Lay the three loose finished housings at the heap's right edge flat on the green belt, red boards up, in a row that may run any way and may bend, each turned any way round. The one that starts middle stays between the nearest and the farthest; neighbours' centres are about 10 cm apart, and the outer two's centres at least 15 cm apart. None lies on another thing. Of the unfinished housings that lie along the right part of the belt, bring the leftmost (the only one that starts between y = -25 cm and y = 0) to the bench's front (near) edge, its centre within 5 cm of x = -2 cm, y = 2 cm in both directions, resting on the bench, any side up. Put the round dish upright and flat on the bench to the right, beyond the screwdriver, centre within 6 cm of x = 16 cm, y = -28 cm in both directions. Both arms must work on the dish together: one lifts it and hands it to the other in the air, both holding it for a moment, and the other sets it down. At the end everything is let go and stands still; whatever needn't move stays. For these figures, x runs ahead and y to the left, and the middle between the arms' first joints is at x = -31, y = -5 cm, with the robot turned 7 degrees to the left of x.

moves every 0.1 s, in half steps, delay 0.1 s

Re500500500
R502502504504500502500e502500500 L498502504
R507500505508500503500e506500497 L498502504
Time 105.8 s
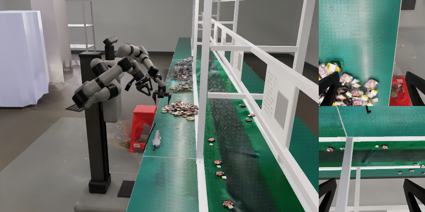C520 R488622630557582499509495599089e399620595 L504677732501600499401501511089e458591794

R511498507515502505500e510500497 L498502504
R513496511521502504500e512500495 L498502502
R516494514524502503500e514500495
R520492516527502505500e517500492
R522488516529504507500e521498492
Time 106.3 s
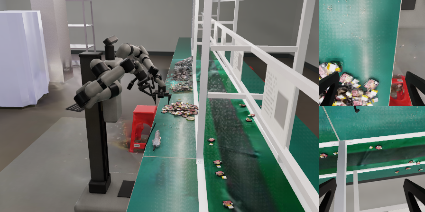C520 R491622632554583510511481598089e402620594 L504677732501600499401501511089e458591794

R526482517533504507500e523498492
R528478519537504508500e523498492
R530476519539506508500e525496491
R534472521539506508500e527496491
R536470520541506510500e529494491
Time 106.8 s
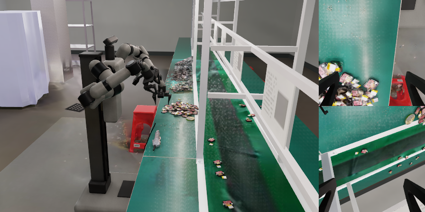C520 R499618636549581533518454587089e408619592 L504677732501600499401501511089e458591794

R540466520543506512500e531492491
R542462518544508514500e531490491
R544462517544508514500e531488493
R544458517544508514500e531486493
R546462517544510517500e532486495
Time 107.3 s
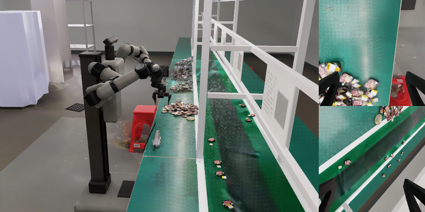C520 R510610641542569559531428562089e416616590 L504677732501600499401501511089e458591794

R550462517542512518500e532484495
R550464517542512518500e532480495
R550468515540512520500e530478497
R552474515539512524500e530476497
R550478515537514524500e530476499
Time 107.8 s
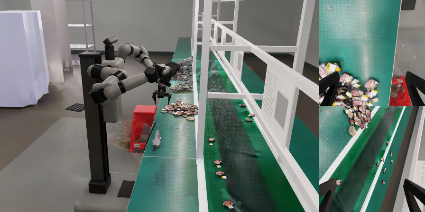C520 R523604645538551577551419528089e424611588 L504677732501600499401501511089e458591794

R548482515533514525500e526474499
R548492515531516527500e524472501
R546502515527516529500e523472504
R540508516525516528500e521472504
R536514518521516528500e519470504
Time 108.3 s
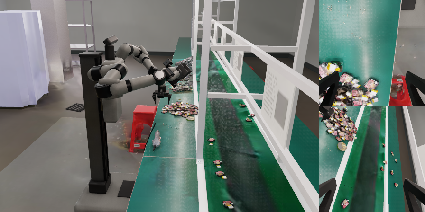C520 R535605648538539584573432498089e430604589 L504677732501600499401501511089e458591794

R532524517517518530500e517470506
R526530515515518531500e513470507
R520534514511516529500e511470507
R513544513507516531500e509470507
R509544511505518530500e507470507
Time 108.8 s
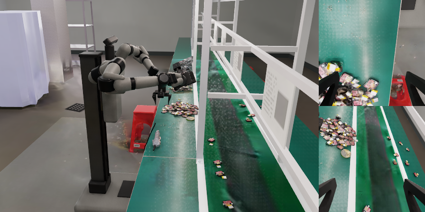C520 R541615651540539583588457478089e434597590 L504677732501600499401501511089e458591794

R503546508503518528500e505472508
R496552504501516526500e503474508
R490554501499514526500e501474508
R486552501497514524500e501476508
R486548497496514523500e499478508
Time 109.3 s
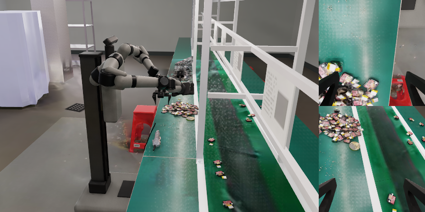C520 R540630652540550577591480465089e434590592 L504677732501600499401501511089e458591794

R483548496496514521500e499480508
R481548494494512521500e499482506
R479540496494510517500e499484506
R481532494495508513500e497486506
R481530494497508512500e498490504
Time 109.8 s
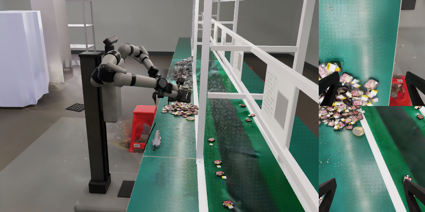C520 R535643650539560570590494456089e434585594 L504677732501600499401501511089e458591794

R487524491497508510500e498492504
R489518495497504508500e500494502
R494512497499502506500e500498502
R496506502e502500502
R494506505
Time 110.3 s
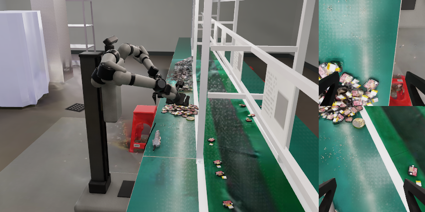C520 R533647648538565566588498452089e433583595 L504677732501600499401501511089e458591794

R496506504
R496506504
R496506504
R496504504
R498504502
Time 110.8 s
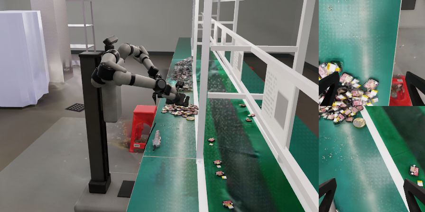C520 R532647649537565567588499452089e434584595 L504677732501600499401501511089e458591794

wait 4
R516516498498504500500 L516506500494496499500
R534532498498506500500 L532510501490490497500
R548546499498506500500 L543518506486486497500
R552550501498508500500 L541522504484486500500
R552548501498508500500 L541522504484486500500e506504497
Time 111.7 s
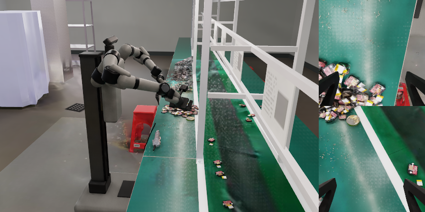C520 R539654648539566565586500448089e440589596 L511678732503600491400503504089e458593794

R551548503498506500494 L540522502484486498500e506504497
R554548498496508498494 L548514499481486496500
R554550500496508498500 L553512492479486494500
R555550502498508500500 L546522499482486498500
R555550502498508500500 L542524498482486500500
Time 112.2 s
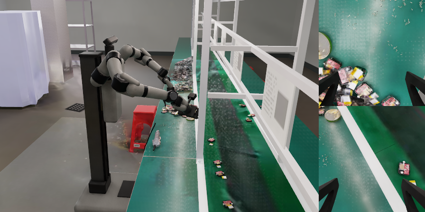C520 R551666648543567561582500443084e450599599 L522682733508597478401506491089e459596794

R554550500498508500500 L546520495482486498500
R555550502498506500500 L546520495481486496500
R553550503498506500500 L546522495480486498500
R551550507498506500500 L546520495480486498500
R551550509500506500493 L548520495481484496500
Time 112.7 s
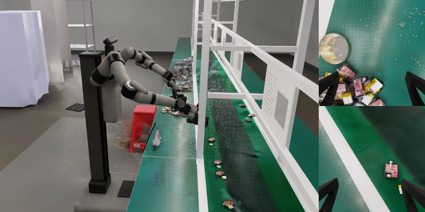C520 R566680646547569555576499436084e462611608 L535687733514592463403505476089e462604794

R551548509500506500493 L548520493481484496500
R545542509500504500500 L544520493482486498500
R527524511 L526512495488492499500
R519514510500500500500 L523512494488492499500
R520514502500502498500 L532510495486490497500
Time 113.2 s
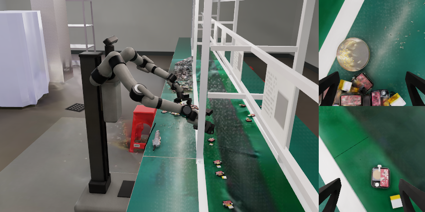C520 R576691646549570552573500432077e471619620 L545690733520586454406503465089e464611792

R520514502 L532512499488490497500
R515512505500500500500 L524512495490494499500
R511510505 L519508494492494499500
R507502505 L515506494492496499495
R504496504 L512506495492496499495
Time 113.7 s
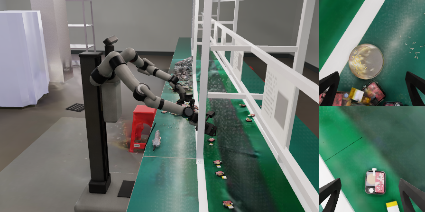C520 R579694647549570551572500430077e474620626 L552692733525582448409502459088e466616790

R502496500 L512506497494496499500
L510506495494496499500
L512504495494496499500
L512504497494496499500
L510502497
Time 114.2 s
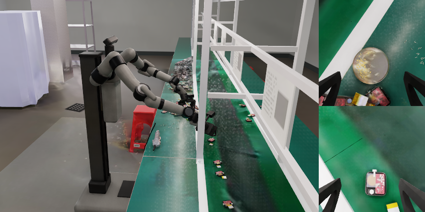C520 R580694647549570551572500430077e475620626 L555693733527579446410501456084e466618789

L504502498
hold
hold
hold
hold
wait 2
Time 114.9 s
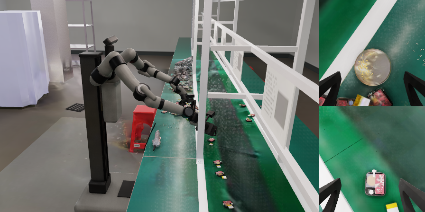C520 R580694647550570551572500431077e475621627 L555694733528579445411500455084e466619788

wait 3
R510516501500504500495 L507514487
R521532504500506500495 L512528477
R514544515502504500490 L508538477
R503548528504500502490 L504540483
R496544517502500504490 L500536498
R491536509502500502495 L496528504
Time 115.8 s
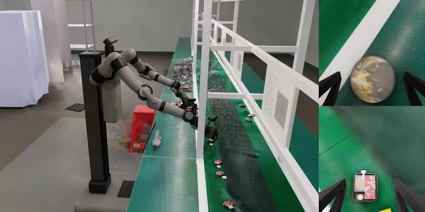C520 R584701645553570549569498428062e478624635 L557701729528578444411500455084e468624785

R491526509 L497518506
R495516507 L499512506
R499506506 L500506502
R501500508
R501500508
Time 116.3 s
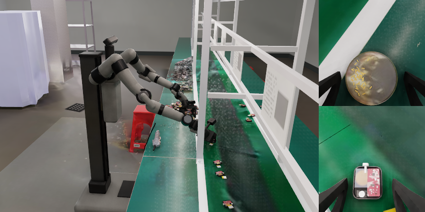C520 R582705645552570549569499427059e477629636 L557704729528578444411500455084e468626784

R501500508
R501500508500500500495 L500500504502500500495
R501500506500500500495 L500500502502500500495
R500500504500500500490 L500500502502500500490
R500500500500500500490 L500500500502500500490
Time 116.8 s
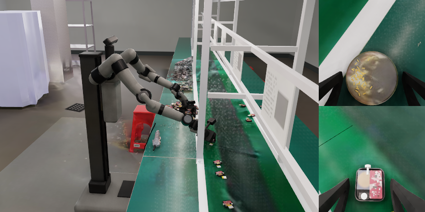C520 R582705646552570549569500428052e477629637 L557705730528578445411500455077e468626784

R500500500500500500490 L500498500500500500490
R500500500500500500490 L500498500500500500490
R500500500500500500490 L500500500500500502490
R500500502500500500490 L500500500500500502490
R500500500500500500490 L498502500500500502495
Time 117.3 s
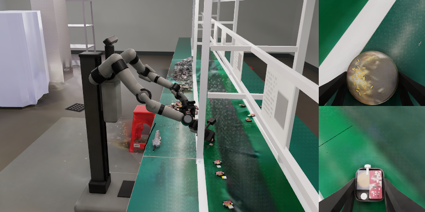C520 R582705646552570549569500428037e477629637 L557705730528578445411500455065e468626784

R500500500500500500495 L498502500500500500495
R500500500500500500495 L500500500500500500495
R502486504500500500495 L500484496500500500505
R505474506500500500505 L501470492
R500456500 L495460490
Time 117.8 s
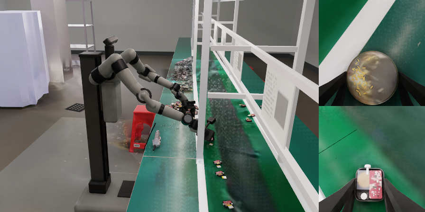C520 R582704649551569551571500429036e477628635 L556704729528579445411499455065e468626784

R494468481 L498470496
R481468474496504500500 L490476501
R483474476498506500500 L490488501
R490482481 L498492500
R499484486e497484486 L502496502
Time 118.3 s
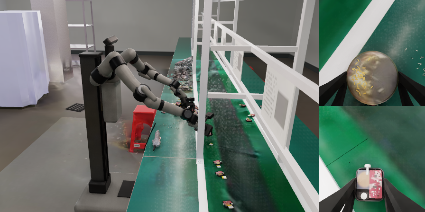C520 R579697650551569551570500429036e475621627 L555698728528579445411500455065e467623786

R493492489e495486488 L502496502
R497486492 L502496502
R499486488 L502496502
R499494488
R499500490
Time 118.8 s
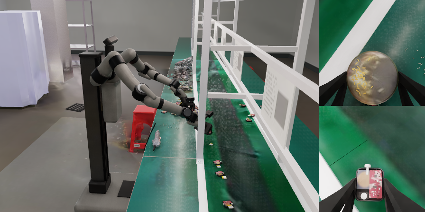C520 R578695650552569550570500428036e473619625 L555698728528579445411500455065e467622786

R499500490
R499500490
R499500490
R501500494
hold
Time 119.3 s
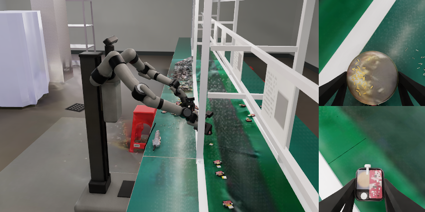C520 R578695649552569550569500428036e473619623 L555698728528579445411500455065e467622786

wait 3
R479494512498498500500 L495492486500510500500
R456492525498496500500 L491482473500518500500
R440490526500494500500 L490474461500524500500
R439492516 L492470459500524498500
R435494517498498502500 L491472455498526498500
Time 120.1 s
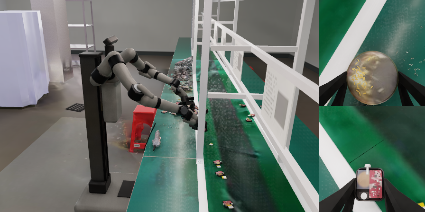C520 R569693655551569551572499430036e468617617 L553695724522579443407500464065e468620786

R461496510 L493482469498516500500
R463494512500498500500 L495484470500516500500
R450492521500498500500 L488482465500520500500
R433498531500494502500 L489476457500524500500
R457500517 L495482470500518500500
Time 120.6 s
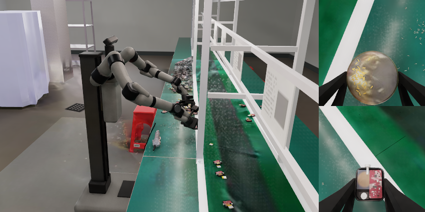C520 R556691662548570553574499433036e461613609 L551690716512579440402500480065e471619784

R461498512500498500500 L495482470500518500500
R450496523 L489482469500520500500
R433500535500496500500 L490478461500522500500
R456502521 L495484472500516500500
R459502516500498500500 L496488478500512500500
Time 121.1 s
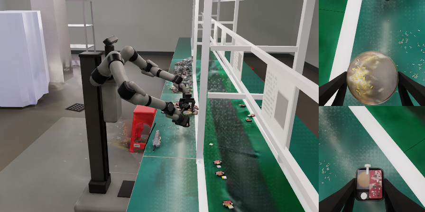C520 R543691670546570554577499436036e456611605 L549684708502579438400500496065e473617782

R448500524500496500500 L494494485500512500500
R430502538502494502500 L494492481500514500500
R458500523 L497494486500510500500
R462498518502498500500 L499498494
R449498528500496500500
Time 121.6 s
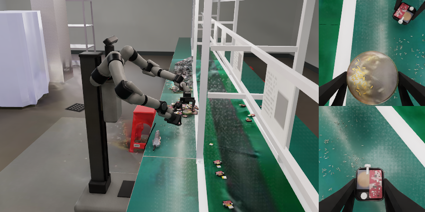C520 R531691676545570555579499438036e453609603 L548681704498578438400501505065e475617780

R432500537500494500500
R458498524
R462500518500498498500
R448500526500496500500
R429502536502494502500
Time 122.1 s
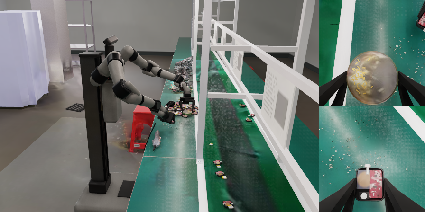C520 R519690683543570557580498441036e451609602 L548682704497579438400500505065e475617780

R458502523
R462512518500498500500
R450516525498496498500
R443518530
R455524527e490536501
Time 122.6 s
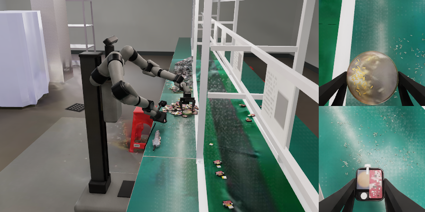C520 R505693689541571558582498443036e449611601 L548682704497579438400500506065e475617780

R470528523e490542503
R470530521
R481518514
R487516511
R491518509
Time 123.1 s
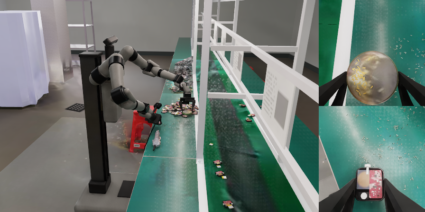C520 R499698693541570558583499444036e447617602 L548682704497579438400500506065e475617780

R487520509
R489516511e486528499
R493512509e484528500
R492508505
R492510503
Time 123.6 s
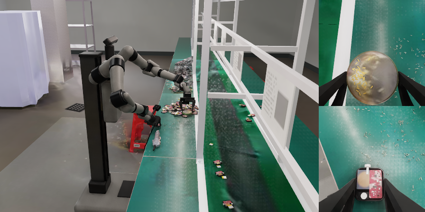C520 R497702694542570558582498443036e446622603 L548682704497579438400500506065e475617780

R496512500
R496512502
R498512502e488520499
R499508506e488518499
R494504505
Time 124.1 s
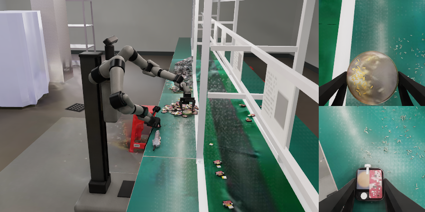C520 R497704694542570557582498443036e445624603 L548682704497579438400500506065e475617780

R494502503
R494502503
R494502503
R494502503
R496502500
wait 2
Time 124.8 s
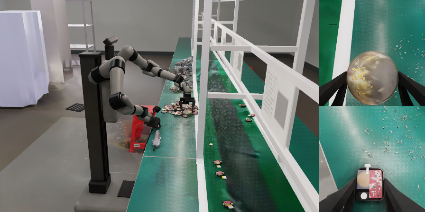C520 R497704694541570558583498444036e444625603 L548682704497579438400500506065e475617780

hold
R498500500502500500522
R500500500502498500522
R498500500500500502514
hold
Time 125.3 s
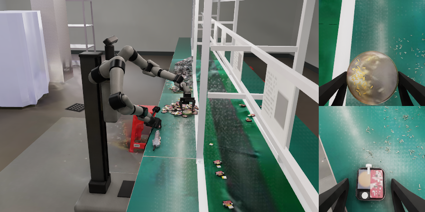C520 R497705695541570559583499444056e444625603 L548682704497579438400500506065e475617780

hold
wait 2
R502480496
R501462492
R530446483504492496509
R555446472506486495509
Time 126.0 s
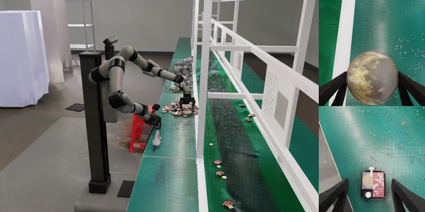C520 R496699695539570560584500445059e444622602 L548682704497579438400500506065e475617780

R573448472508484495515
R574456476508484495511
R562464481508484497506
R565466483510484495510
R571466486510482495510
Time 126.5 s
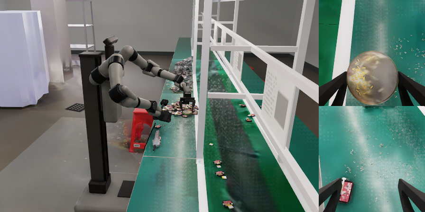C520 R512688690531564570591501458077e447614600 L548682704497579438400500506065e475617780

R569470491510482495505
R570470501512480495500
R571478505512478495500
R571482507511478493500
R566484513512480495500
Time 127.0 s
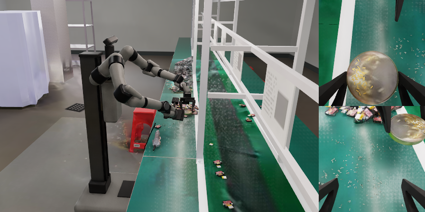C520 R529683687520557580597502474084e453615603 L548682704497579438400500506065e475617780

R556490514510484497500
R544496515508486497500
R534498515506486497500
R527496511506490497500
R523494508504492498500
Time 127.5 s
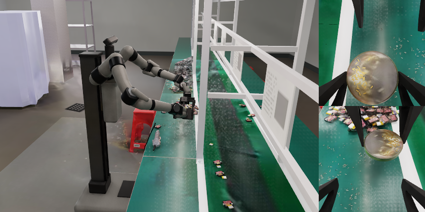C520 R542681689511551585599501486084e461621611 L548682704497579438400500506065e475617780

R519498506504492498500
R517498504504494498500
R515496505502496498500
R513498505502496498500
R513496505502494498500
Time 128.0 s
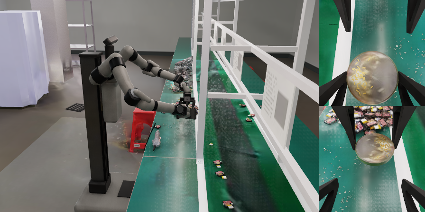C520 R546681690508549587600501490084e464623615 L548682704497579438400500506065e475617780

R512496503502494498500
R510496503
R508496503
R504498502
hold
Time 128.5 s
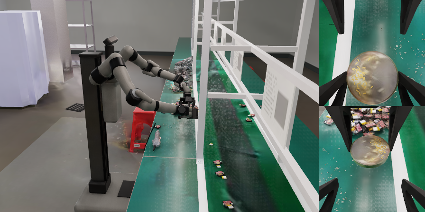C520 R548681690506548587600501492084e466624617 L548682704497579438400500506065e475617780

hold
hold
hold
hold
hold
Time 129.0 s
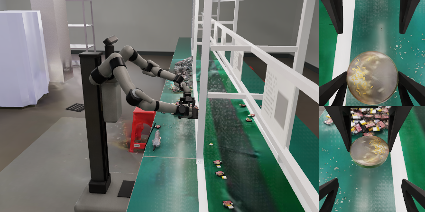C520 R548680690506548587600500493084e466624617 L548682704497579438400500506065e475617780

hold
R500502518
R499504532
R497502530
R497506524
R498508520
R498504522
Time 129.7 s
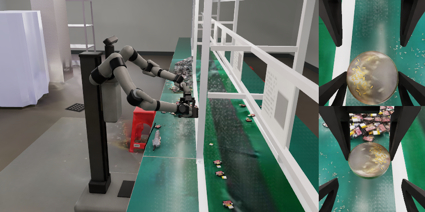C520 R548680695506548588600500493084e467625619 L548682704497579438400500506065e475617780

R498506518
R499506514
R499504514
R497504514
R499504514
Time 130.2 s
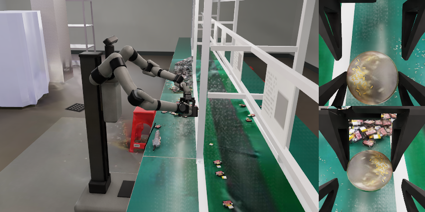C520 R548680699506547588600500494084e468626621 L548682704497579438400500506065e475617780

R499506512
R499504508
R498504502
R500506500
R500506500
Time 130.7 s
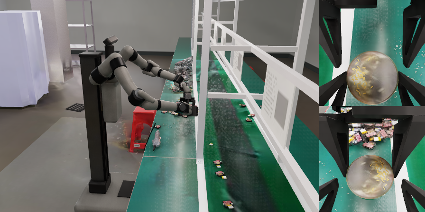C520 R548680702506547588600500494084e468626622 L548682704497579438400500506065e475617780

R498504500500502500495
R498504500500500500495
R500504498500500500492
R500500498500500500492
R500500500500500500492
R498500500500500500492
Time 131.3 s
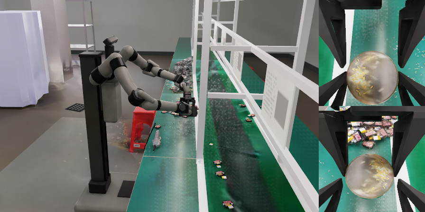C520 R548681702506548588600499493071e468626622 L548682704497579438400500506065e475617780

R500500500500500500492
R500500500500500500492
R500500500500500500492
R500500500500500500492
R500498500500500500495
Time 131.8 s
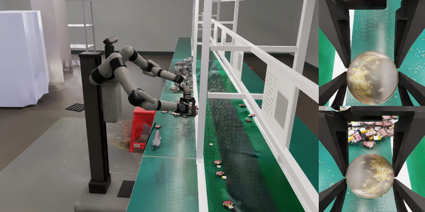C520 R548681702506548588600500493061e468626622 L548682704497579438400500506065e475617780

R500498500500500500495
R500500500500500500506
hold
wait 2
L500500500500500500519
L500500500500500500519
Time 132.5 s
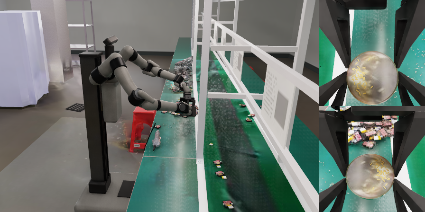C520 R548681702506548588600500493061e468626622 L548682704497579438400500506068e475617780

L500500498500500500512
hold
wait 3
R499500474 L501500514
R497500450 L501500528
R492504428500502500500 L500502536508502499496
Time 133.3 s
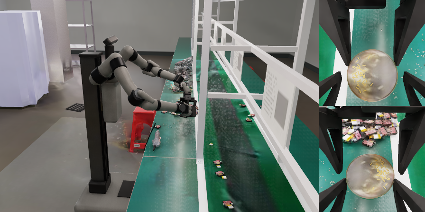C520 R548682699506548587600500493061e468626620 L547682704497578438400501506083e475616780

R490504425502504500500 L503504544514502497500
R486504427502506500500 L502504540516504496500
R482508427500506500500 L500504536520506496492
R482508427500506500500 L499504530521508494495
R482508427502508500500 L499504528521510494500
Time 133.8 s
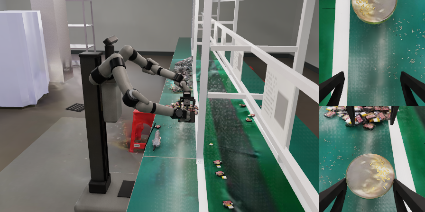C520 R545684681510549587599499489061e461624612 L548683713497585448401503510074e474613782

R489504453 L500500520514506495500
R489504453502504500500 L500500520515504494495
R486500445502504500500 L499504526521506494495
R482508425500508500500 L501502526523508494492
R489506449 L502498518514506497500
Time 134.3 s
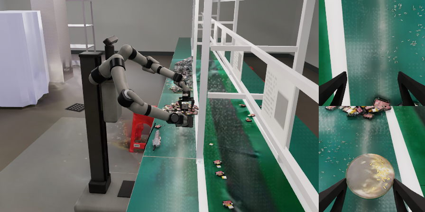C520 R541686666514548586599499484061e455622606 L547685718499593463402506517067e475610782

R487504455502504500500 L502498516514506495490
R486502447502504500500 L498504522519508494493
R482508423500508500500 L496504523523508494500
R488506447 L502498516515504494500
R487508449500504502500 L501496514514506495495
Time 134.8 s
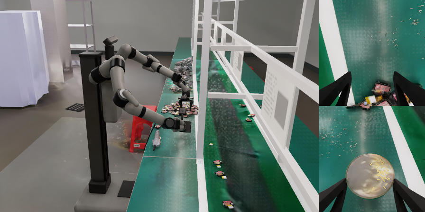C520 R538687654518548586598499480061e451621602 L547687723501597476403507523056e475607781

R486504443502504500500 L500500520519508494495
R484506427502506498500 L498504522523508494494
R488508445500506500500 L499498512514506497500
R485508453500506502500 L499496510514506497491
R484504445502506500500 L502500518519508494492
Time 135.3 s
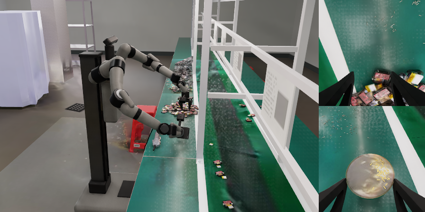C520 R534690639522548585597500475061e446620599 L547687728505600492405507530047e476605780

R482508427500506500500 L498502518521510494500
R486508445 L499500510514506497500
R487508453500504500500 L501498514514506495495
R486506447504504498500 L502500520521508492495
R485512433502508500500 L498502522523508494494
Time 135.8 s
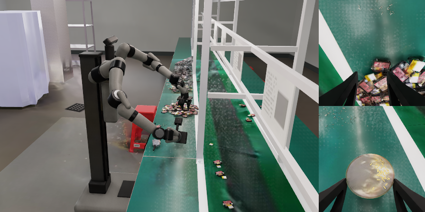C520 R530692626526548584596499471061e444621598 L547689733510599507407507537037e476603779

R488512463 L501498506512506497500
R492518479 L503496512514506495491
R496522478 L502500522519508492492
R496528478 L498502520519506494500
R493522495 L501500510512504497500
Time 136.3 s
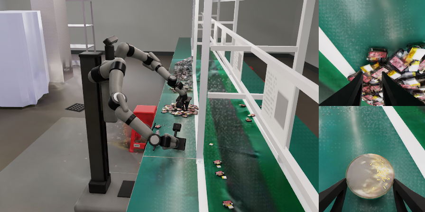C520 R528697615529548583594500467061e444625599 L547690738516596522410505544025e477601778

R498516502 L505496512514504495495
R500516500 L504498518515506494495
R500516498 L500502518516504496495
R496518502 L502500516514502497500
R498514502 L503498512510502497500
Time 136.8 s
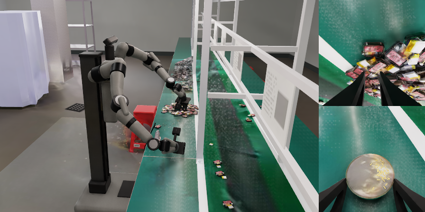C520 R527701613529548583595500467061e446629602 L547690740520592532413502549018e478601776

R500506504 L503496508506502497500
R500506504 L503498512508502497500
R500508504 L501500514510502497500
R498510504 L501500514512502497500
R498510504 L501498510508502497500
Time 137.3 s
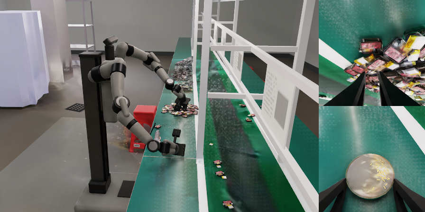C520 R527703613529548583595500467061e448631604 L547691742523590538414501551018e478600775

R498506504 L503496506
R498504504 L504496504
R498502504 L502496504
R496504504 L502496504
R496504504 L502496504
R496502504 L502498504
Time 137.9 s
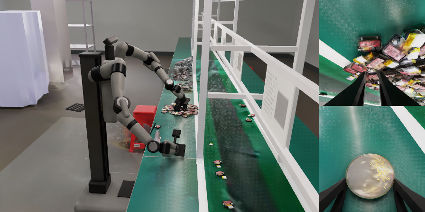C520 R528704613529547583595500467061e448632604 L547691743524589539415500552018e478600775

R496502504
R496504500
R496504500
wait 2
R496504500
R498504500
R498504500
hold
R498502502500500500527 L504516498500492500495
R498502502500502500527 L508532497500486500495
R500500500500500500517 L500500500500500500500
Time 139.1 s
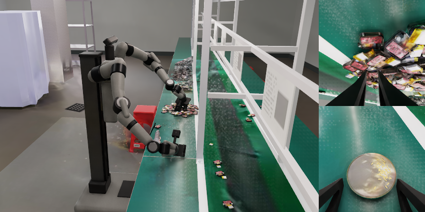C520 R527704614528547583595500468077e448632604 L549691744524588541413501549014e479601774

R500500500 L500500500500500500500
L509496505
L506504503
L497504492
L495504490
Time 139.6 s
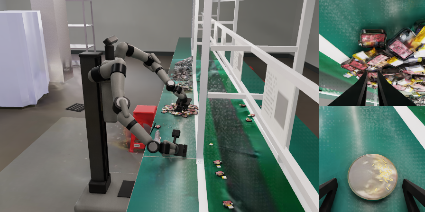C520 R527704614528547583595500468086e448632604 L550692746524587543412501547013e479602773

L495504492
L495504494
L497502494
L497502494
L500500496
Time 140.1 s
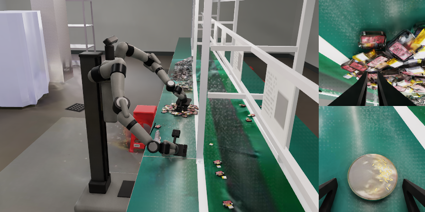C520 R527704614528547583595500468086e448632604 L550692745524587542412501547013e479602773

hold
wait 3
R497480490 L495508490
R494460481 L490516481498498502500
R496438462 L488522479
R501428452 L491520487
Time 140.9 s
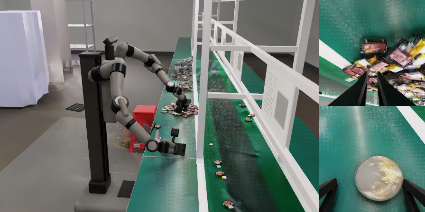C520 R524701614526547584595502470087e446630602 L549694742523588541412501547013e480603772

R503430455 L495516494500498502500
R505456471 L498510502
R502464480 L499516506
R502462484 L501520508
R502462480 L501522508
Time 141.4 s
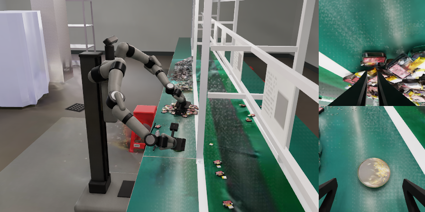C520 R523691607527547584595501469087e442622597 L547697740521589541411500546013e481606771

R506466481 L503514506
R507478489 L507512505
R506488495 L507514505
R506490495 L507516507
R508488497 L507512505
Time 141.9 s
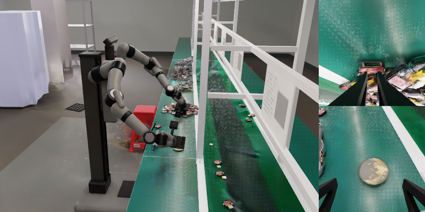C520 R523687605527548583595500468087e441619596 L547701741520589541411499546013e481608770

R508488495 L505508506
R508490495 L504508504
R506490497 L502510504
R504492498 L501514506
R504494498 L499514506
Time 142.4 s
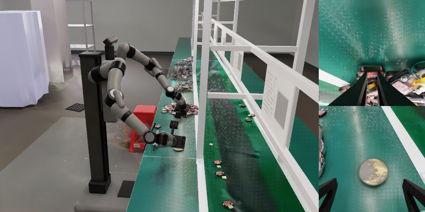C520 R523687605527548583595500469087e441619596 L547703741521589541411500546013e481609770

R502498498 L497512506
L497512506
L496512504
L496512504
L497512506
L494512505
L495512507
L496506504
L496500502
L498496504
L501492508
L501496506
L501500508
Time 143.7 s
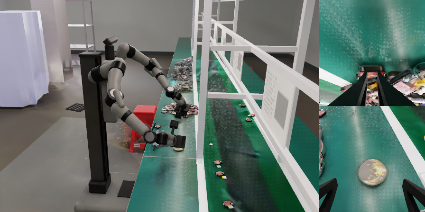C520 R523686605528548583595500468087e441619595 L548703740522589541411501546013e481610769

L501506508
L499510508
L499510510
L499512508
L499512508
L499512506
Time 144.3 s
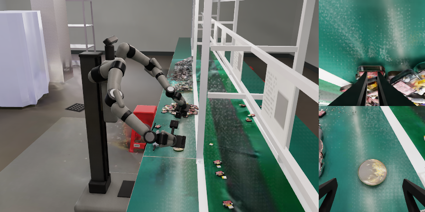C520 R523686605528548583595500468087e441619595 L548703740522589541411501546013e481610769

L497512506
L497512506
L495512507
L495512507
L495512507
L495512507
L494512501
L494512497
L491514489
L488514483
L488514481
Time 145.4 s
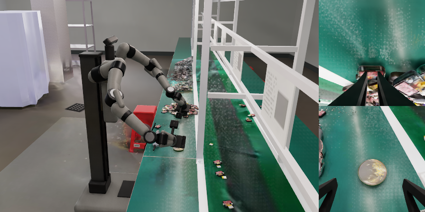C520 R523686605528548583595500468087e441619595 L548703739523588541411502545013e482610768

L486514483
L484512484
L484512484
L484512482
L486512481
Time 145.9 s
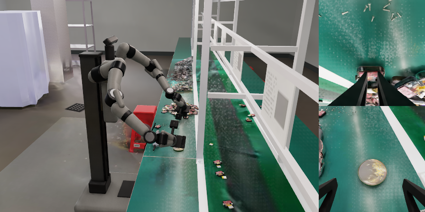C520 R523686605528548583595500468087e441619595 L548703734523588541411502545013e483611766

L487500487
L487488491
L496474498500500502518
L506464503500500500518
L511462511502498498540
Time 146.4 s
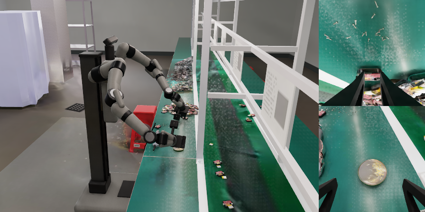C520 R523686605528548583595500468087e441619595 L545701729521589540412500547025e483610765

L511466511502498500533
L507480507502500500519
L505490508
L501498508
L503498508
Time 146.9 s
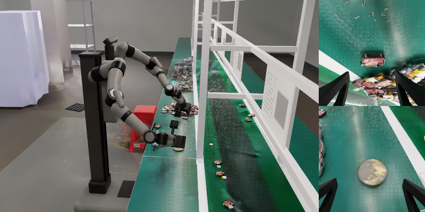C520 R523686605528548583595500468087e441619595 L546696730522589541411500546061e484607766

L503498508
L503498506
L502498504
hold
hold
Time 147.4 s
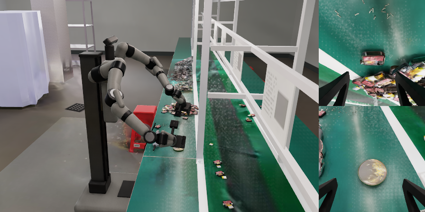C520 R523686605528548583595500468087e441619595 L546696730522589541411500546061e483607766

hold
L500518504
L501538508500498498500
L501544508
L496542498
L501526494
L504518496
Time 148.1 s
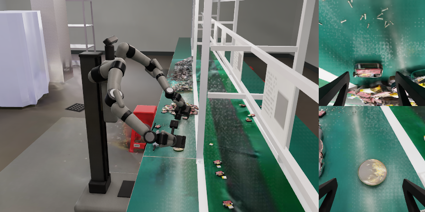C520 R523686605528548583595500468087e441619595 L546703733521588542411500545061e483610765

L503510494
L503506492
L503502492
L503502494
L503502494500502500495
L503502494500502500495
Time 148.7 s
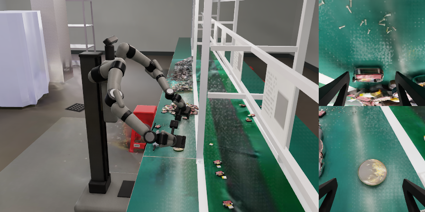C520 R523686605528548583595500468087e441619595 L546704733521588542411500545060e483612765

L502502496500500500490
L500502498500500500490
L500502500500500500490
L500500500500500500490
L500500500500500500490
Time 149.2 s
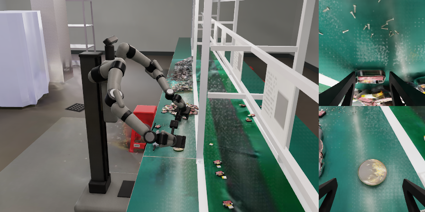C520 R523686605528548583595500468087e441619595 L547704733521588542411500545043e484612764

L500500500500500500490
L500500500500500500490
L500500500500500500495
L500500500500500500495
L504480496500500500495
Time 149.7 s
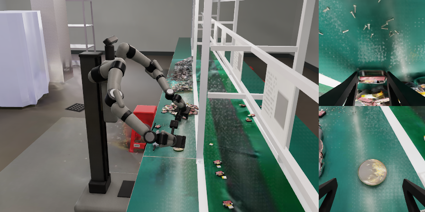C520 R523686605528548583595500468087e441619595 L547704733521588542411500545038e483612764

L507460489500500500505
L516450484
L525448485
L513472493
L504490496
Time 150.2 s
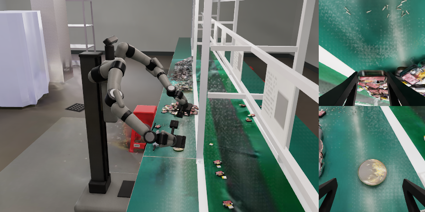C520 R523686605528548583595500468087e441619595 L550696730522588541411501546038e484608764

hold
L496500500
L494500501
L494500501
hold
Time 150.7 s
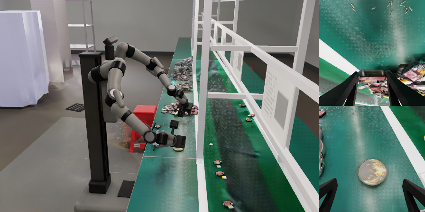C520 R523686605528548583595500468087e441619595 L551696730522588542411501546038e485608763

hold
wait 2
L510498499500502498500e500502498
L536492494499506494500e503506494
L569484489499510488500e506514485
L593480484499516486500e510520479
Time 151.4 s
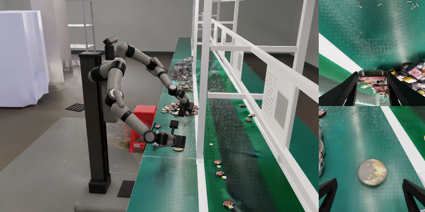C520 R523686605528548583595500468087e441619595 L555694729524588541412502548038e485608762

L597488486499520488500e511526475
L594496496501520490500e511530471
L583504509503518494500e511532471
L564518517504516500500e509532469
L543532524503514506500e507530471
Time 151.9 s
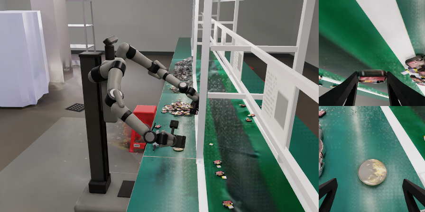C520 R523686605528548583595500468087e441619595 L579690730538585537421508561038e488614756

L523544524503512510500e505528473
L508548523503510510500e504524477
L497544514501508510500e502520482
L495532507499506508500e501512490
L498514498e500506496
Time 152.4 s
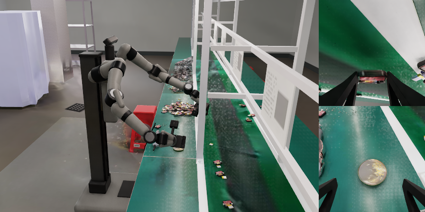C520 R523686605528548583595500468087e441619595 L584698737533587537426500567039e489619751

L502506496
L502504496
L502504496
hold
hold
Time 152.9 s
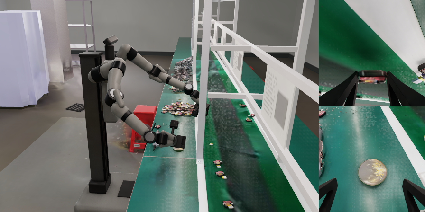C520 R523686605528548583595500468087e441619595 L584699736533587536427500568039e489619750

hold
hold
hold
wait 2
L500510502
L502518504
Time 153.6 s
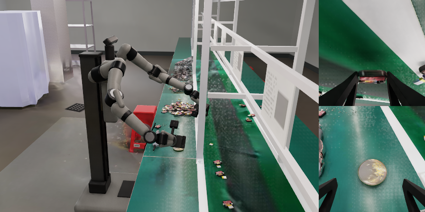C520 R523686605528548583595500468087e441619595 L584699736533587536427500568039e489620750

L502524504
L502524500500500498500
L499516494
L499512494
L502504502
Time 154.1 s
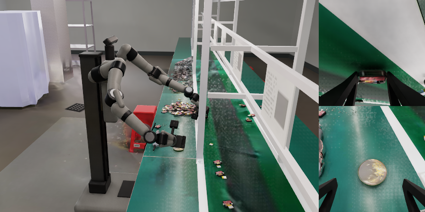C520 R523686605528548583595500468087e441619595 L584704737534587535427500569039e490621746

hold
L500498500500500500521
L500498500500500500521
L500498500500500500513
hold
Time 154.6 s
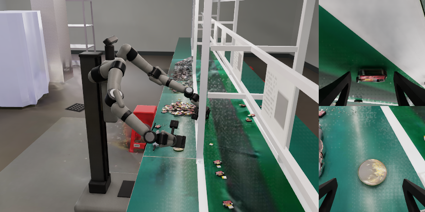C520 R523686605528548583595500468087e441619595 L585705737534587536427500568057e490621746

hold
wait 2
L496480496
L489462493
L472440517502498500495
L456428543502496498495
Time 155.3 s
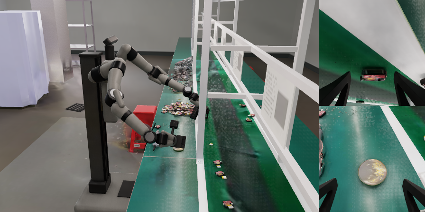C520 R523686605528548583595500468087e441619595 L581701733534588534428501569057e488620751

L454440555504496498490
L460456557506496499490
L479478534504498500490
L497490514502498500490
L503496506500498500490
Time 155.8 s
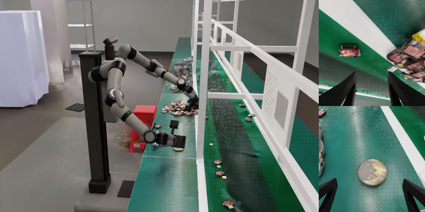C520 R523686605528548583595500468087e441619595 L572691741534587535428501569039e483613769

L502498504500498500490
L502498504500498500490
L500498504502498500490
L500498504500500500490
L502496502500500500494
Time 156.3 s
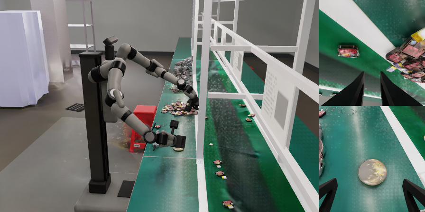C520 R523686605528548583595500468087e441619595 L572691741534587535427500569020e483613769

hold
hold
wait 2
L496498502500500498500e497496506
L481494508502502496500e490484519
L457490517503504494500e478466539
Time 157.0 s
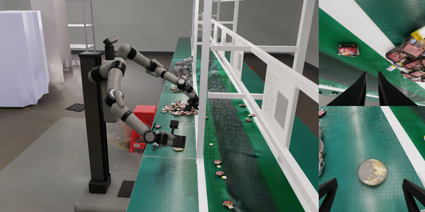C520 R523686605528548583595500468087e441619595 L572690742534587536427501569014e482612770

L430490527503502492500e465452554
L402492544e452442561
L377498555498494500500e442436562
L364500561496488504500e438436557
L369498556496484504500e441442546
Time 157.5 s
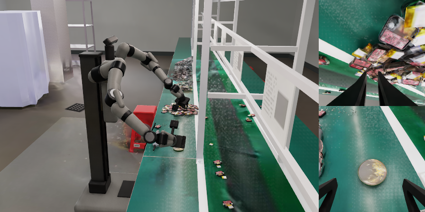C520 R523686605528548583595500468087e441619595 L546691749535586536427501568014e473600782

L392496540496486504500e449454533
L434492523496492502500e466472520
L479492510e485486510
L500494502
L502496498
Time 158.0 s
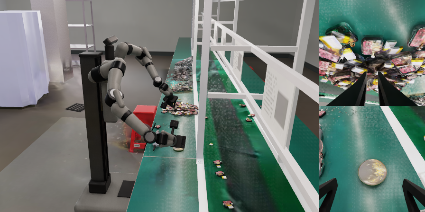C520 R523686605528548583595500468087e441619595 L527691757529588537422499562014e463592789

hold
hold
L502518502498502498500
L505536506498506496500
L501532508
L498532502
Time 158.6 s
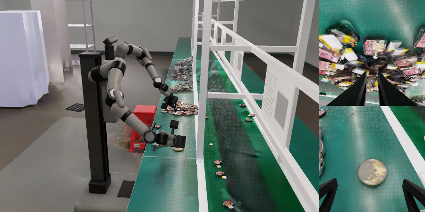C520 R523686605528548583595500468087e441619595 L528694758531588536422502563014e464593789

L501532494
L497534494
L498522496
L502516496
L502518498
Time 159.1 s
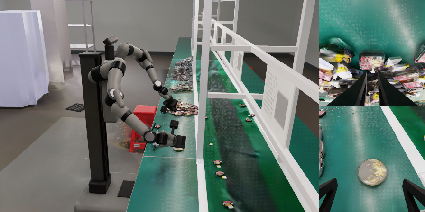C520 R523686605528548583595500468087e441619595 L527699758531588535423501564014e465597788

L502518496
L502512496
L502508496
L502510496
L500514496
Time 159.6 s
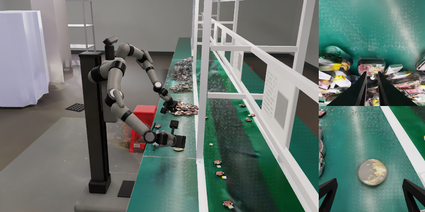C520 R523686605528548583595500468087e441619595 L527702758531588536423501564014e466598788

L498514496
L498510496
L498510496
L498510496
L498510498
L498510496
L496510496
L496510496
L498508496
L493510495
L487510491
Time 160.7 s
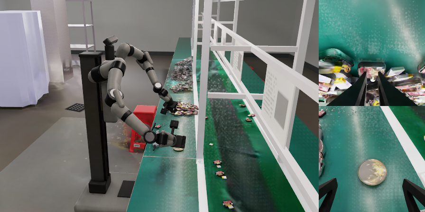C520 R523686605528548583595500468087e441619595 L528703758531588536423502564014e466599787

L480510486
L474510483
L472512479
L472512479
L470512479
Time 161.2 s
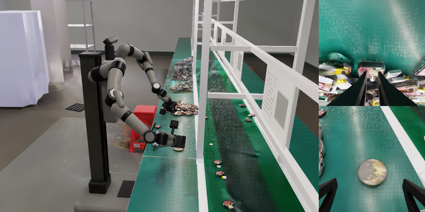C520 R523686605528548583595500468087e441619595 L526702756533587536423503563014e466600787

L468512479
L466512479
L466512479501502506500
L465512477501502506500
L465510477
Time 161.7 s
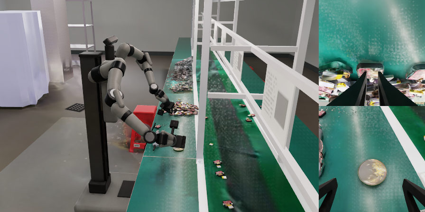C520 R523686605528548583595500468087e441619595 L521702753533587536423503563014e466600787

L463510478499502506500
L463510478
L468506481
L472500483
L483486490
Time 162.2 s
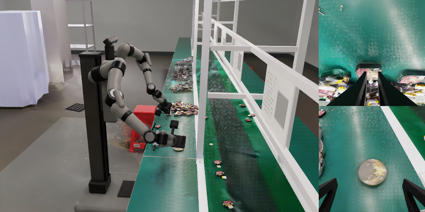C520 R523686605528548583595500468087e441619595 L516702750532588536423503563014e466600787

L495474494
L512470503502500500523
L517474508502500500523
L519478506500500502533
L521476506500500500522
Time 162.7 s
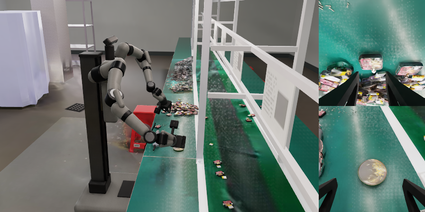C520 R523686605528548583595500468087e441619595 L516698749531588535423502564040e465597787

L512484503500500500512
L500496502
L496500498
hold
hold
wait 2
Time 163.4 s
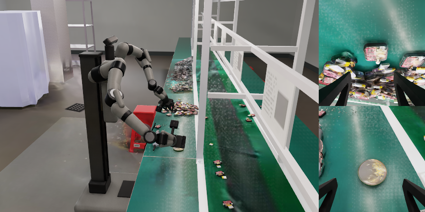C520 R523686605528548583595500468087e441619595 L519695750532588535423502564057e464595788

hold
L496512496500494502495
L491522493500488502495
L493534489500488500500
L491544493500490502500
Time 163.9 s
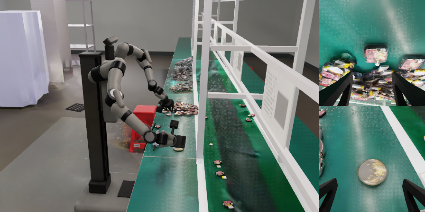C520 R523686605528548583595500468087e441619595 L518697749529588537420502560052e466597787

L496536498
L500528500
L502520502
L502516500
L502510498
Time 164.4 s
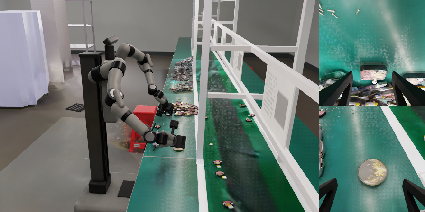C520 R523686605528548583595500468087e441619595 L517703749526588538418500557052e468602785

L504506498
L504504500
L504504500
L504504498500502498495
L502502498500500498495
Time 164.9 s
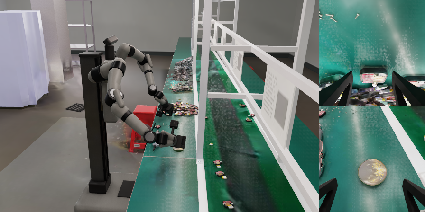C520 R523686605528548583595500468087e441619595 L517704749527588538418500557051e468603785

L500502498500500498490
L500502500500502500490
L502500500500502500490
L500500500502500500490
L500500500502500500490
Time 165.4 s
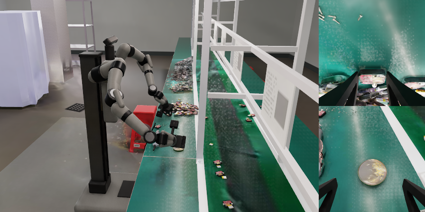C520 R523686605528548583595500468087e441619595 L518704749527588538418501557036e468603785

L502500500500500500490
L498500504500500500495
L498500504500500500495
L498484498500500500495
L497468494500500500505
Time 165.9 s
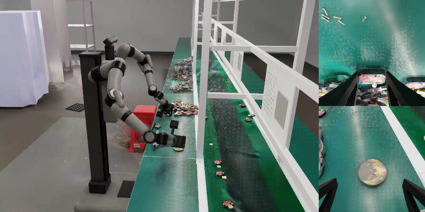C520 R523686605528548583595500468087e441619595 L518704748528588538418501558036e468603785

L501448488
L511434487
L509442491
L505456493
L500478496
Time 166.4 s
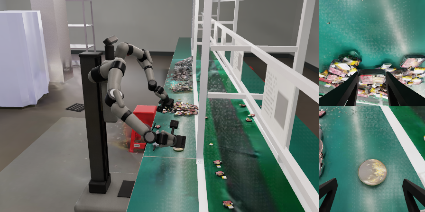C520 R523686605528548583595500468087e441619595 L519693746529588538418502558036e467597786

L498492498
hold
hold
hold
hold
hold
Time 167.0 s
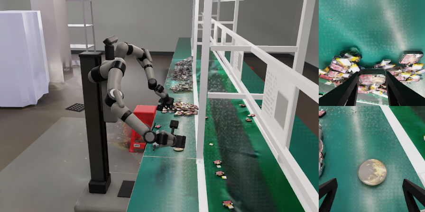C520 R523686605528548583595500468087e441619595 L519691746528588538418501558036e467595786

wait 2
L510500495e504502498
L533500486502506496500e513510491
L568500475501514490500e522518484
L598500459503522486500e533528472
L619502443503526486500e542538463
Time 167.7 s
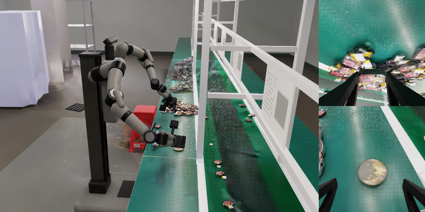C520 R523686605528548583595500468087e441619595 L528690743533587538422503562036e470597783

L631500430502526484500e547546453
L635496423502526484500e547550447
L629496422503526488500e546554441
L619500425503522492500e541554435
L605506431502518496500e539552430
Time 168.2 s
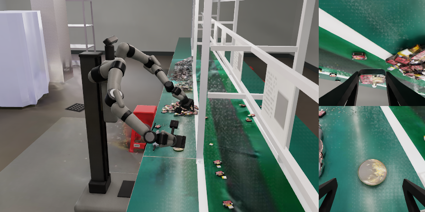C520 R523686605528548583595500468087e441619595 L562687728551580532438508578036e480607772

L586516437500514502500e533550428
L564528443499512506500e527548429
L543540451499510510500e521542431
L522550459498508516500e515536436
L508550463496506517500e510532443
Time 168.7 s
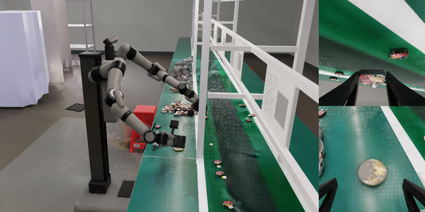C520 R523686605528548583595500468087e441619595 L581690717550582529445504583036e488617755

L499546468495504515500e507524451
L489542473497504514500e504518461
L490530481499502508500e501514476
L497516490e501508490
L500508496
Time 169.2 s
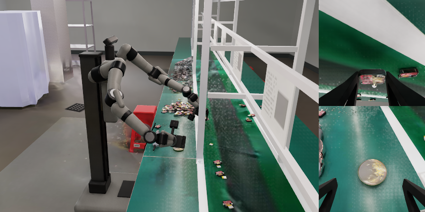C520 R523686605528548583595500468087e441619595 L581698712542587526447500585036e489621746

L500506500
L498506498
L498506498
L498508498
L500506498
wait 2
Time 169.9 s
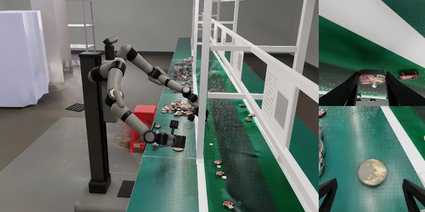C520 R523686605528548583595500468087e441619595 L581699712542587527447500585036e489622745

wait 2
L502510500
L502518502498502500500
L500524502
L500524502
L500518498
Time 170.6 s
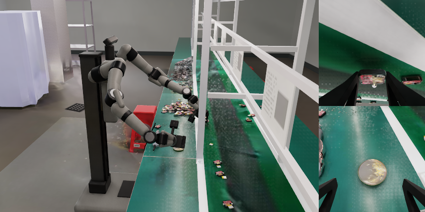C520 R523686605528548583595500468087e441619595 L582703713542587526447501585036e489623744

L499512494
L500506496
hold
L500500500500500502521
L500500500500500502521
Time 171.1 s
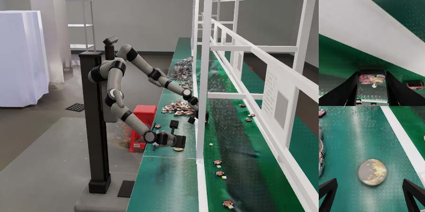C520 R523686605528548583595500468087e441619595 L582705713542587525447501585039e489623742

L500498498500500500513
hold
hold
hold
hold
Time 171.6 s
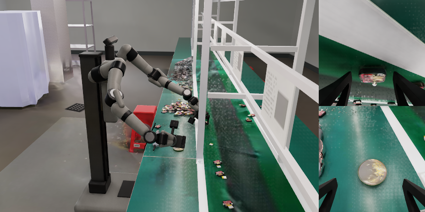C520 R523686605528548583595500468087e441619595 L582705712541587525447501585055e489623743

L494480501
L488462497
L474444525
L464434556
L463446568
L470460563504496500500
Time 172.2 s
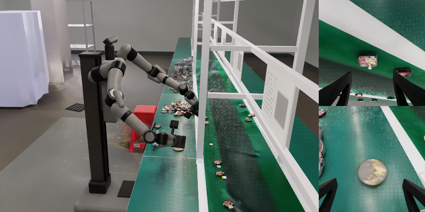C520 R523686605528548583595500468087e441619595 L575694713542588523449502586055e487620756

L484480536
L495492515
L501498506
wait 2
L496498504e500496502
L491494509502500498500e497484512
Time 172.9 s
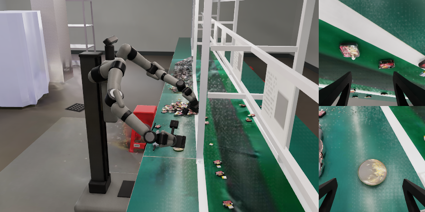C520 R523686605528548583595500468087e441619595 L572690719542588524448501586055e484616764

L480490516501502494500e491470525
L467488530501500492500e484456538
L450488545501498492500e477444547
L432492565501496494500e467434554
L414498585500492496500e458426557
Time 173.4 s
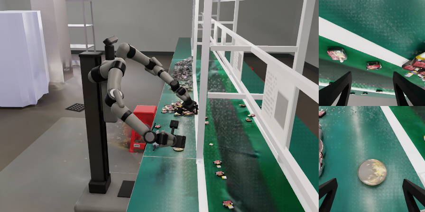C520 R523686605528548583595500468087e441619595 L561690725545586525448502586055e480607772

L400500603500484498500e448424556
L387498612500478502500e439426553
L379492609498474502500e435428549
L378490603498470502500e432434541
L383488593498470502500e433444533
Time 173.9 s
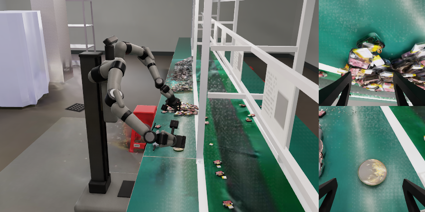C520 R523686605528548583595500468087e441619595 L529693750537587532435500576055e467590784

L399486573496472500500e440454526
L423486552496478498500e452466519
L459488528498488498500e471480511
L489492509e488492503
L502494500
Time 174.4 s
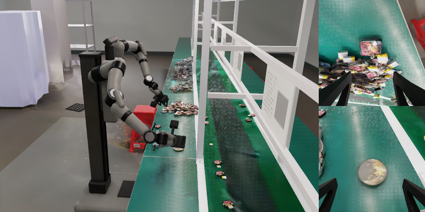C520 R523686605528548583595500468087e441619595 L508691765528589537422499562055e455581790

L504496498
L504498498
L504498498
hold
hold
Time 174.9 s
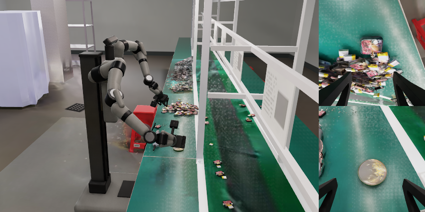C520 R523686605528548583595500468087e441619595 L508691765529588537422499562055e455581790

hold
L502518498
L502538496500498498500
L499556494
L497562492
L502548496
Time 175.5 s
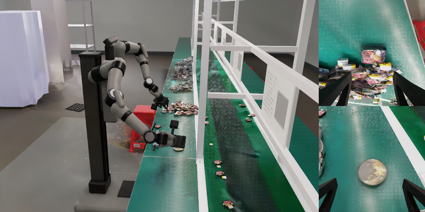C520 R523686605528548583595500468087e441619595 L509697764530588537421501561055e459586789

L502536498
L502524500
L502518500
L500510500
L502506500
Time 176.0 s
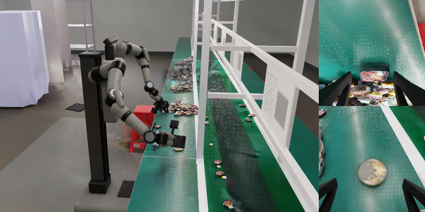C520 R523686605528548583595500468087e441619595 L509704764529588537421501561055e462591788

L502504498
L502504500
L500504500500500500495
L500504500500500500495
L500504498500500500490
L502502500502500500490
L500500500500500500490
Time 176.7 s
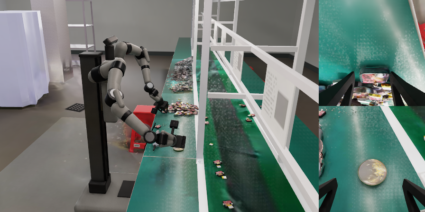C520 R523686605528548583595500468087e441619595 L509704764530588537421501561044e463591788

L500500500500500500490
L498500500500500500490
L498500500500500500490
L498500500500500500495
L498500500500500500495
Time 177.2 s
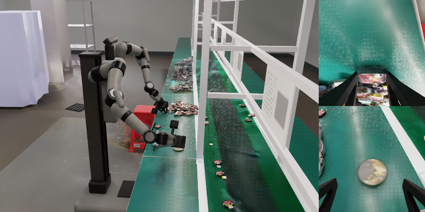C520 R523686605528548583595500468087e441619595 L509704764530588537421501561037e463592788

L489498487500500500495
L479496474500500500505
L488466459
L503434453
L520424464
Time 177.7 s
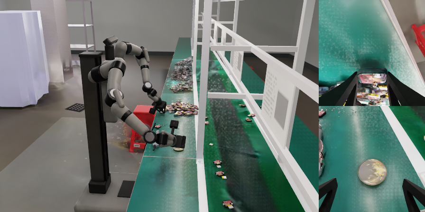C520 R523686605528548583595500468087e441619595 L505701759528589537421500561037e463591787

L522432476
L511462491
L506484497
L498498502
hold
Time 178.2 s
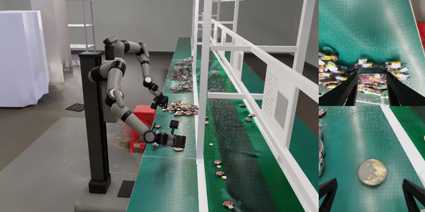C520 R523686605528548583595500468087e441619595 L509691754531588536421502562037e462584786

hold
L510498497502502500500e504500498
L538498480502510496500e515508490
L582500453501522490500e532520483
L619500423501534486500e549534471
L632502398501540486500e560546459
L644496376500540484500e565556447
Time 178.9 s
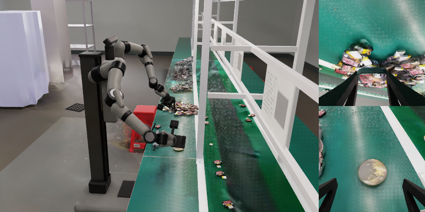C520 R523686605528548583595500468087e441619595 L528689744542585532433506574037e469589782

L650490360502540482500e568566437
L645486350502538482500e565572427
L629486352503532486500e558576418
L614488363503524492500e547576413
L596498379502516496500e539574407
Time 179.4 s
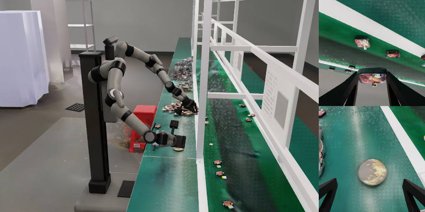C520 R523686605528548583595500468087e441619595 L567683711563575518459513590037e484604765

L572514402502510504500e528570407
L544534423503506512500e519564410
L522550441504502518500e509556415
L499566452505500524500e504548421
L480572460503500526500e499538430
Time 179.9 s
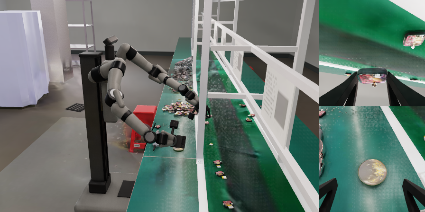C520 R523686605528548583595500468087e441619595 L584687693559579517463508593037e490619744

L468568465501502524500e496528444
L469554473500502520500e496520460
L478534484501500512500e497512474
L489516489e499506488
L495504494
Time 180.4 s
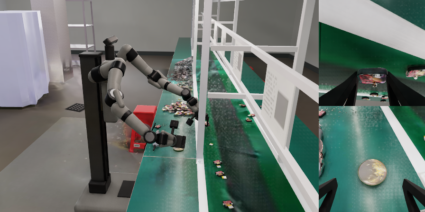C520 R523686605528548583595500468087e441619595 L579699688546587518462501593037e489625733

hold
L498504500
L498504496
L498504498
hold
L500512498
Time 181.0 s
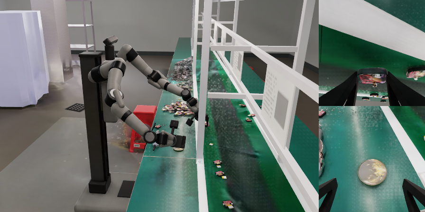C520 R523686605528548583595500468087e441619595 L579699688546587518462500593037e489625732

L504516500
L502516496
L501512494498504500500
L501510494
L502512498
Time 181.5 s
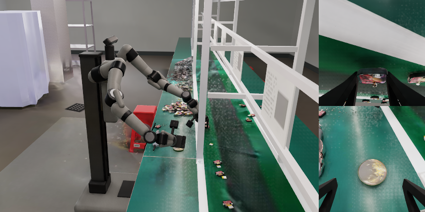C520 R523686605528548583595500468087e441619595 L579702688546587518463500593037e489625730

L502510498
L499510494
L499510494
L500508496
L500504496
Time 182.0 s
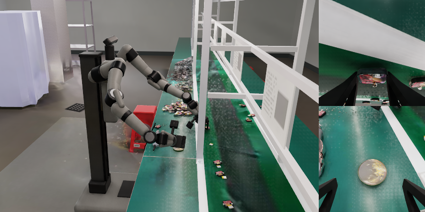C520 R523686605528548583595500468087e441619595 L579704688546587518463500593037e489625728

L500502496
L500500496
hold
hold
L500500496500500500521
L500500498500500500521
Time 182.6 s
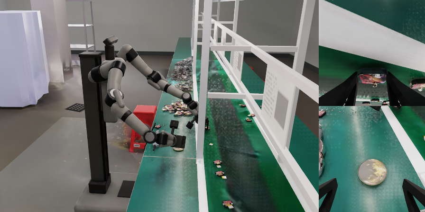C520 R523686605528548583595500468087e441619595 L579705688546587518463500593041e489625728

L496484496500500500513
L492468497
L483448508
L476438523
L469430531
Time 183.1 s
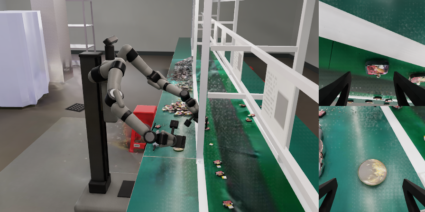C520 R523686605528548583595500468087e441619595 L575698685545588516465501594057e489626735

L466428536
L471442531
L481456526
L490478517
L497492510
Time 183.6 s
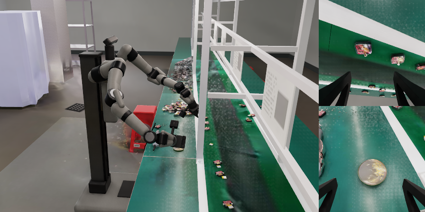C520 R523686605528548583595500468087e441619595 L567685689546588516464501593057e487624751

L501496506
L500496504
L502496504
L502494504
L500496504
hold
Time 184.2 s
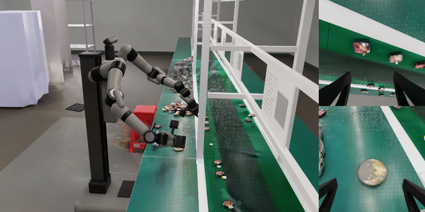C520 R523686605528548583595500468087e441619595 L567684690545587517464500593057e487624751

hold
hold
hold
hold
hold
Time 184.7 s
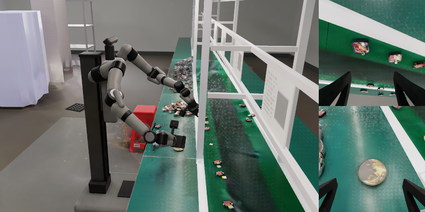C520 R523686605528548583595500468087e441619595 L567684690545587518463500593057e487623752

hold
hold
hold
hold
hold
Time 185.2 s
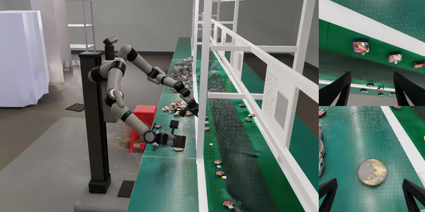C520 R523686605528548583595500468087e441619595 L567684690545587518463500593057e487623752

hold
hold
hold
hold
hold
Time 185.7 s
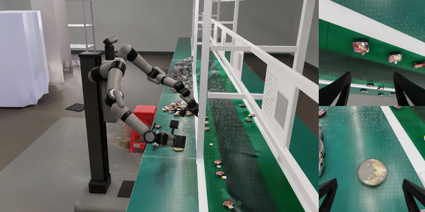C520 R523686605528548583595500468087e441619595 L567684690545587518463500593057e487623752

done
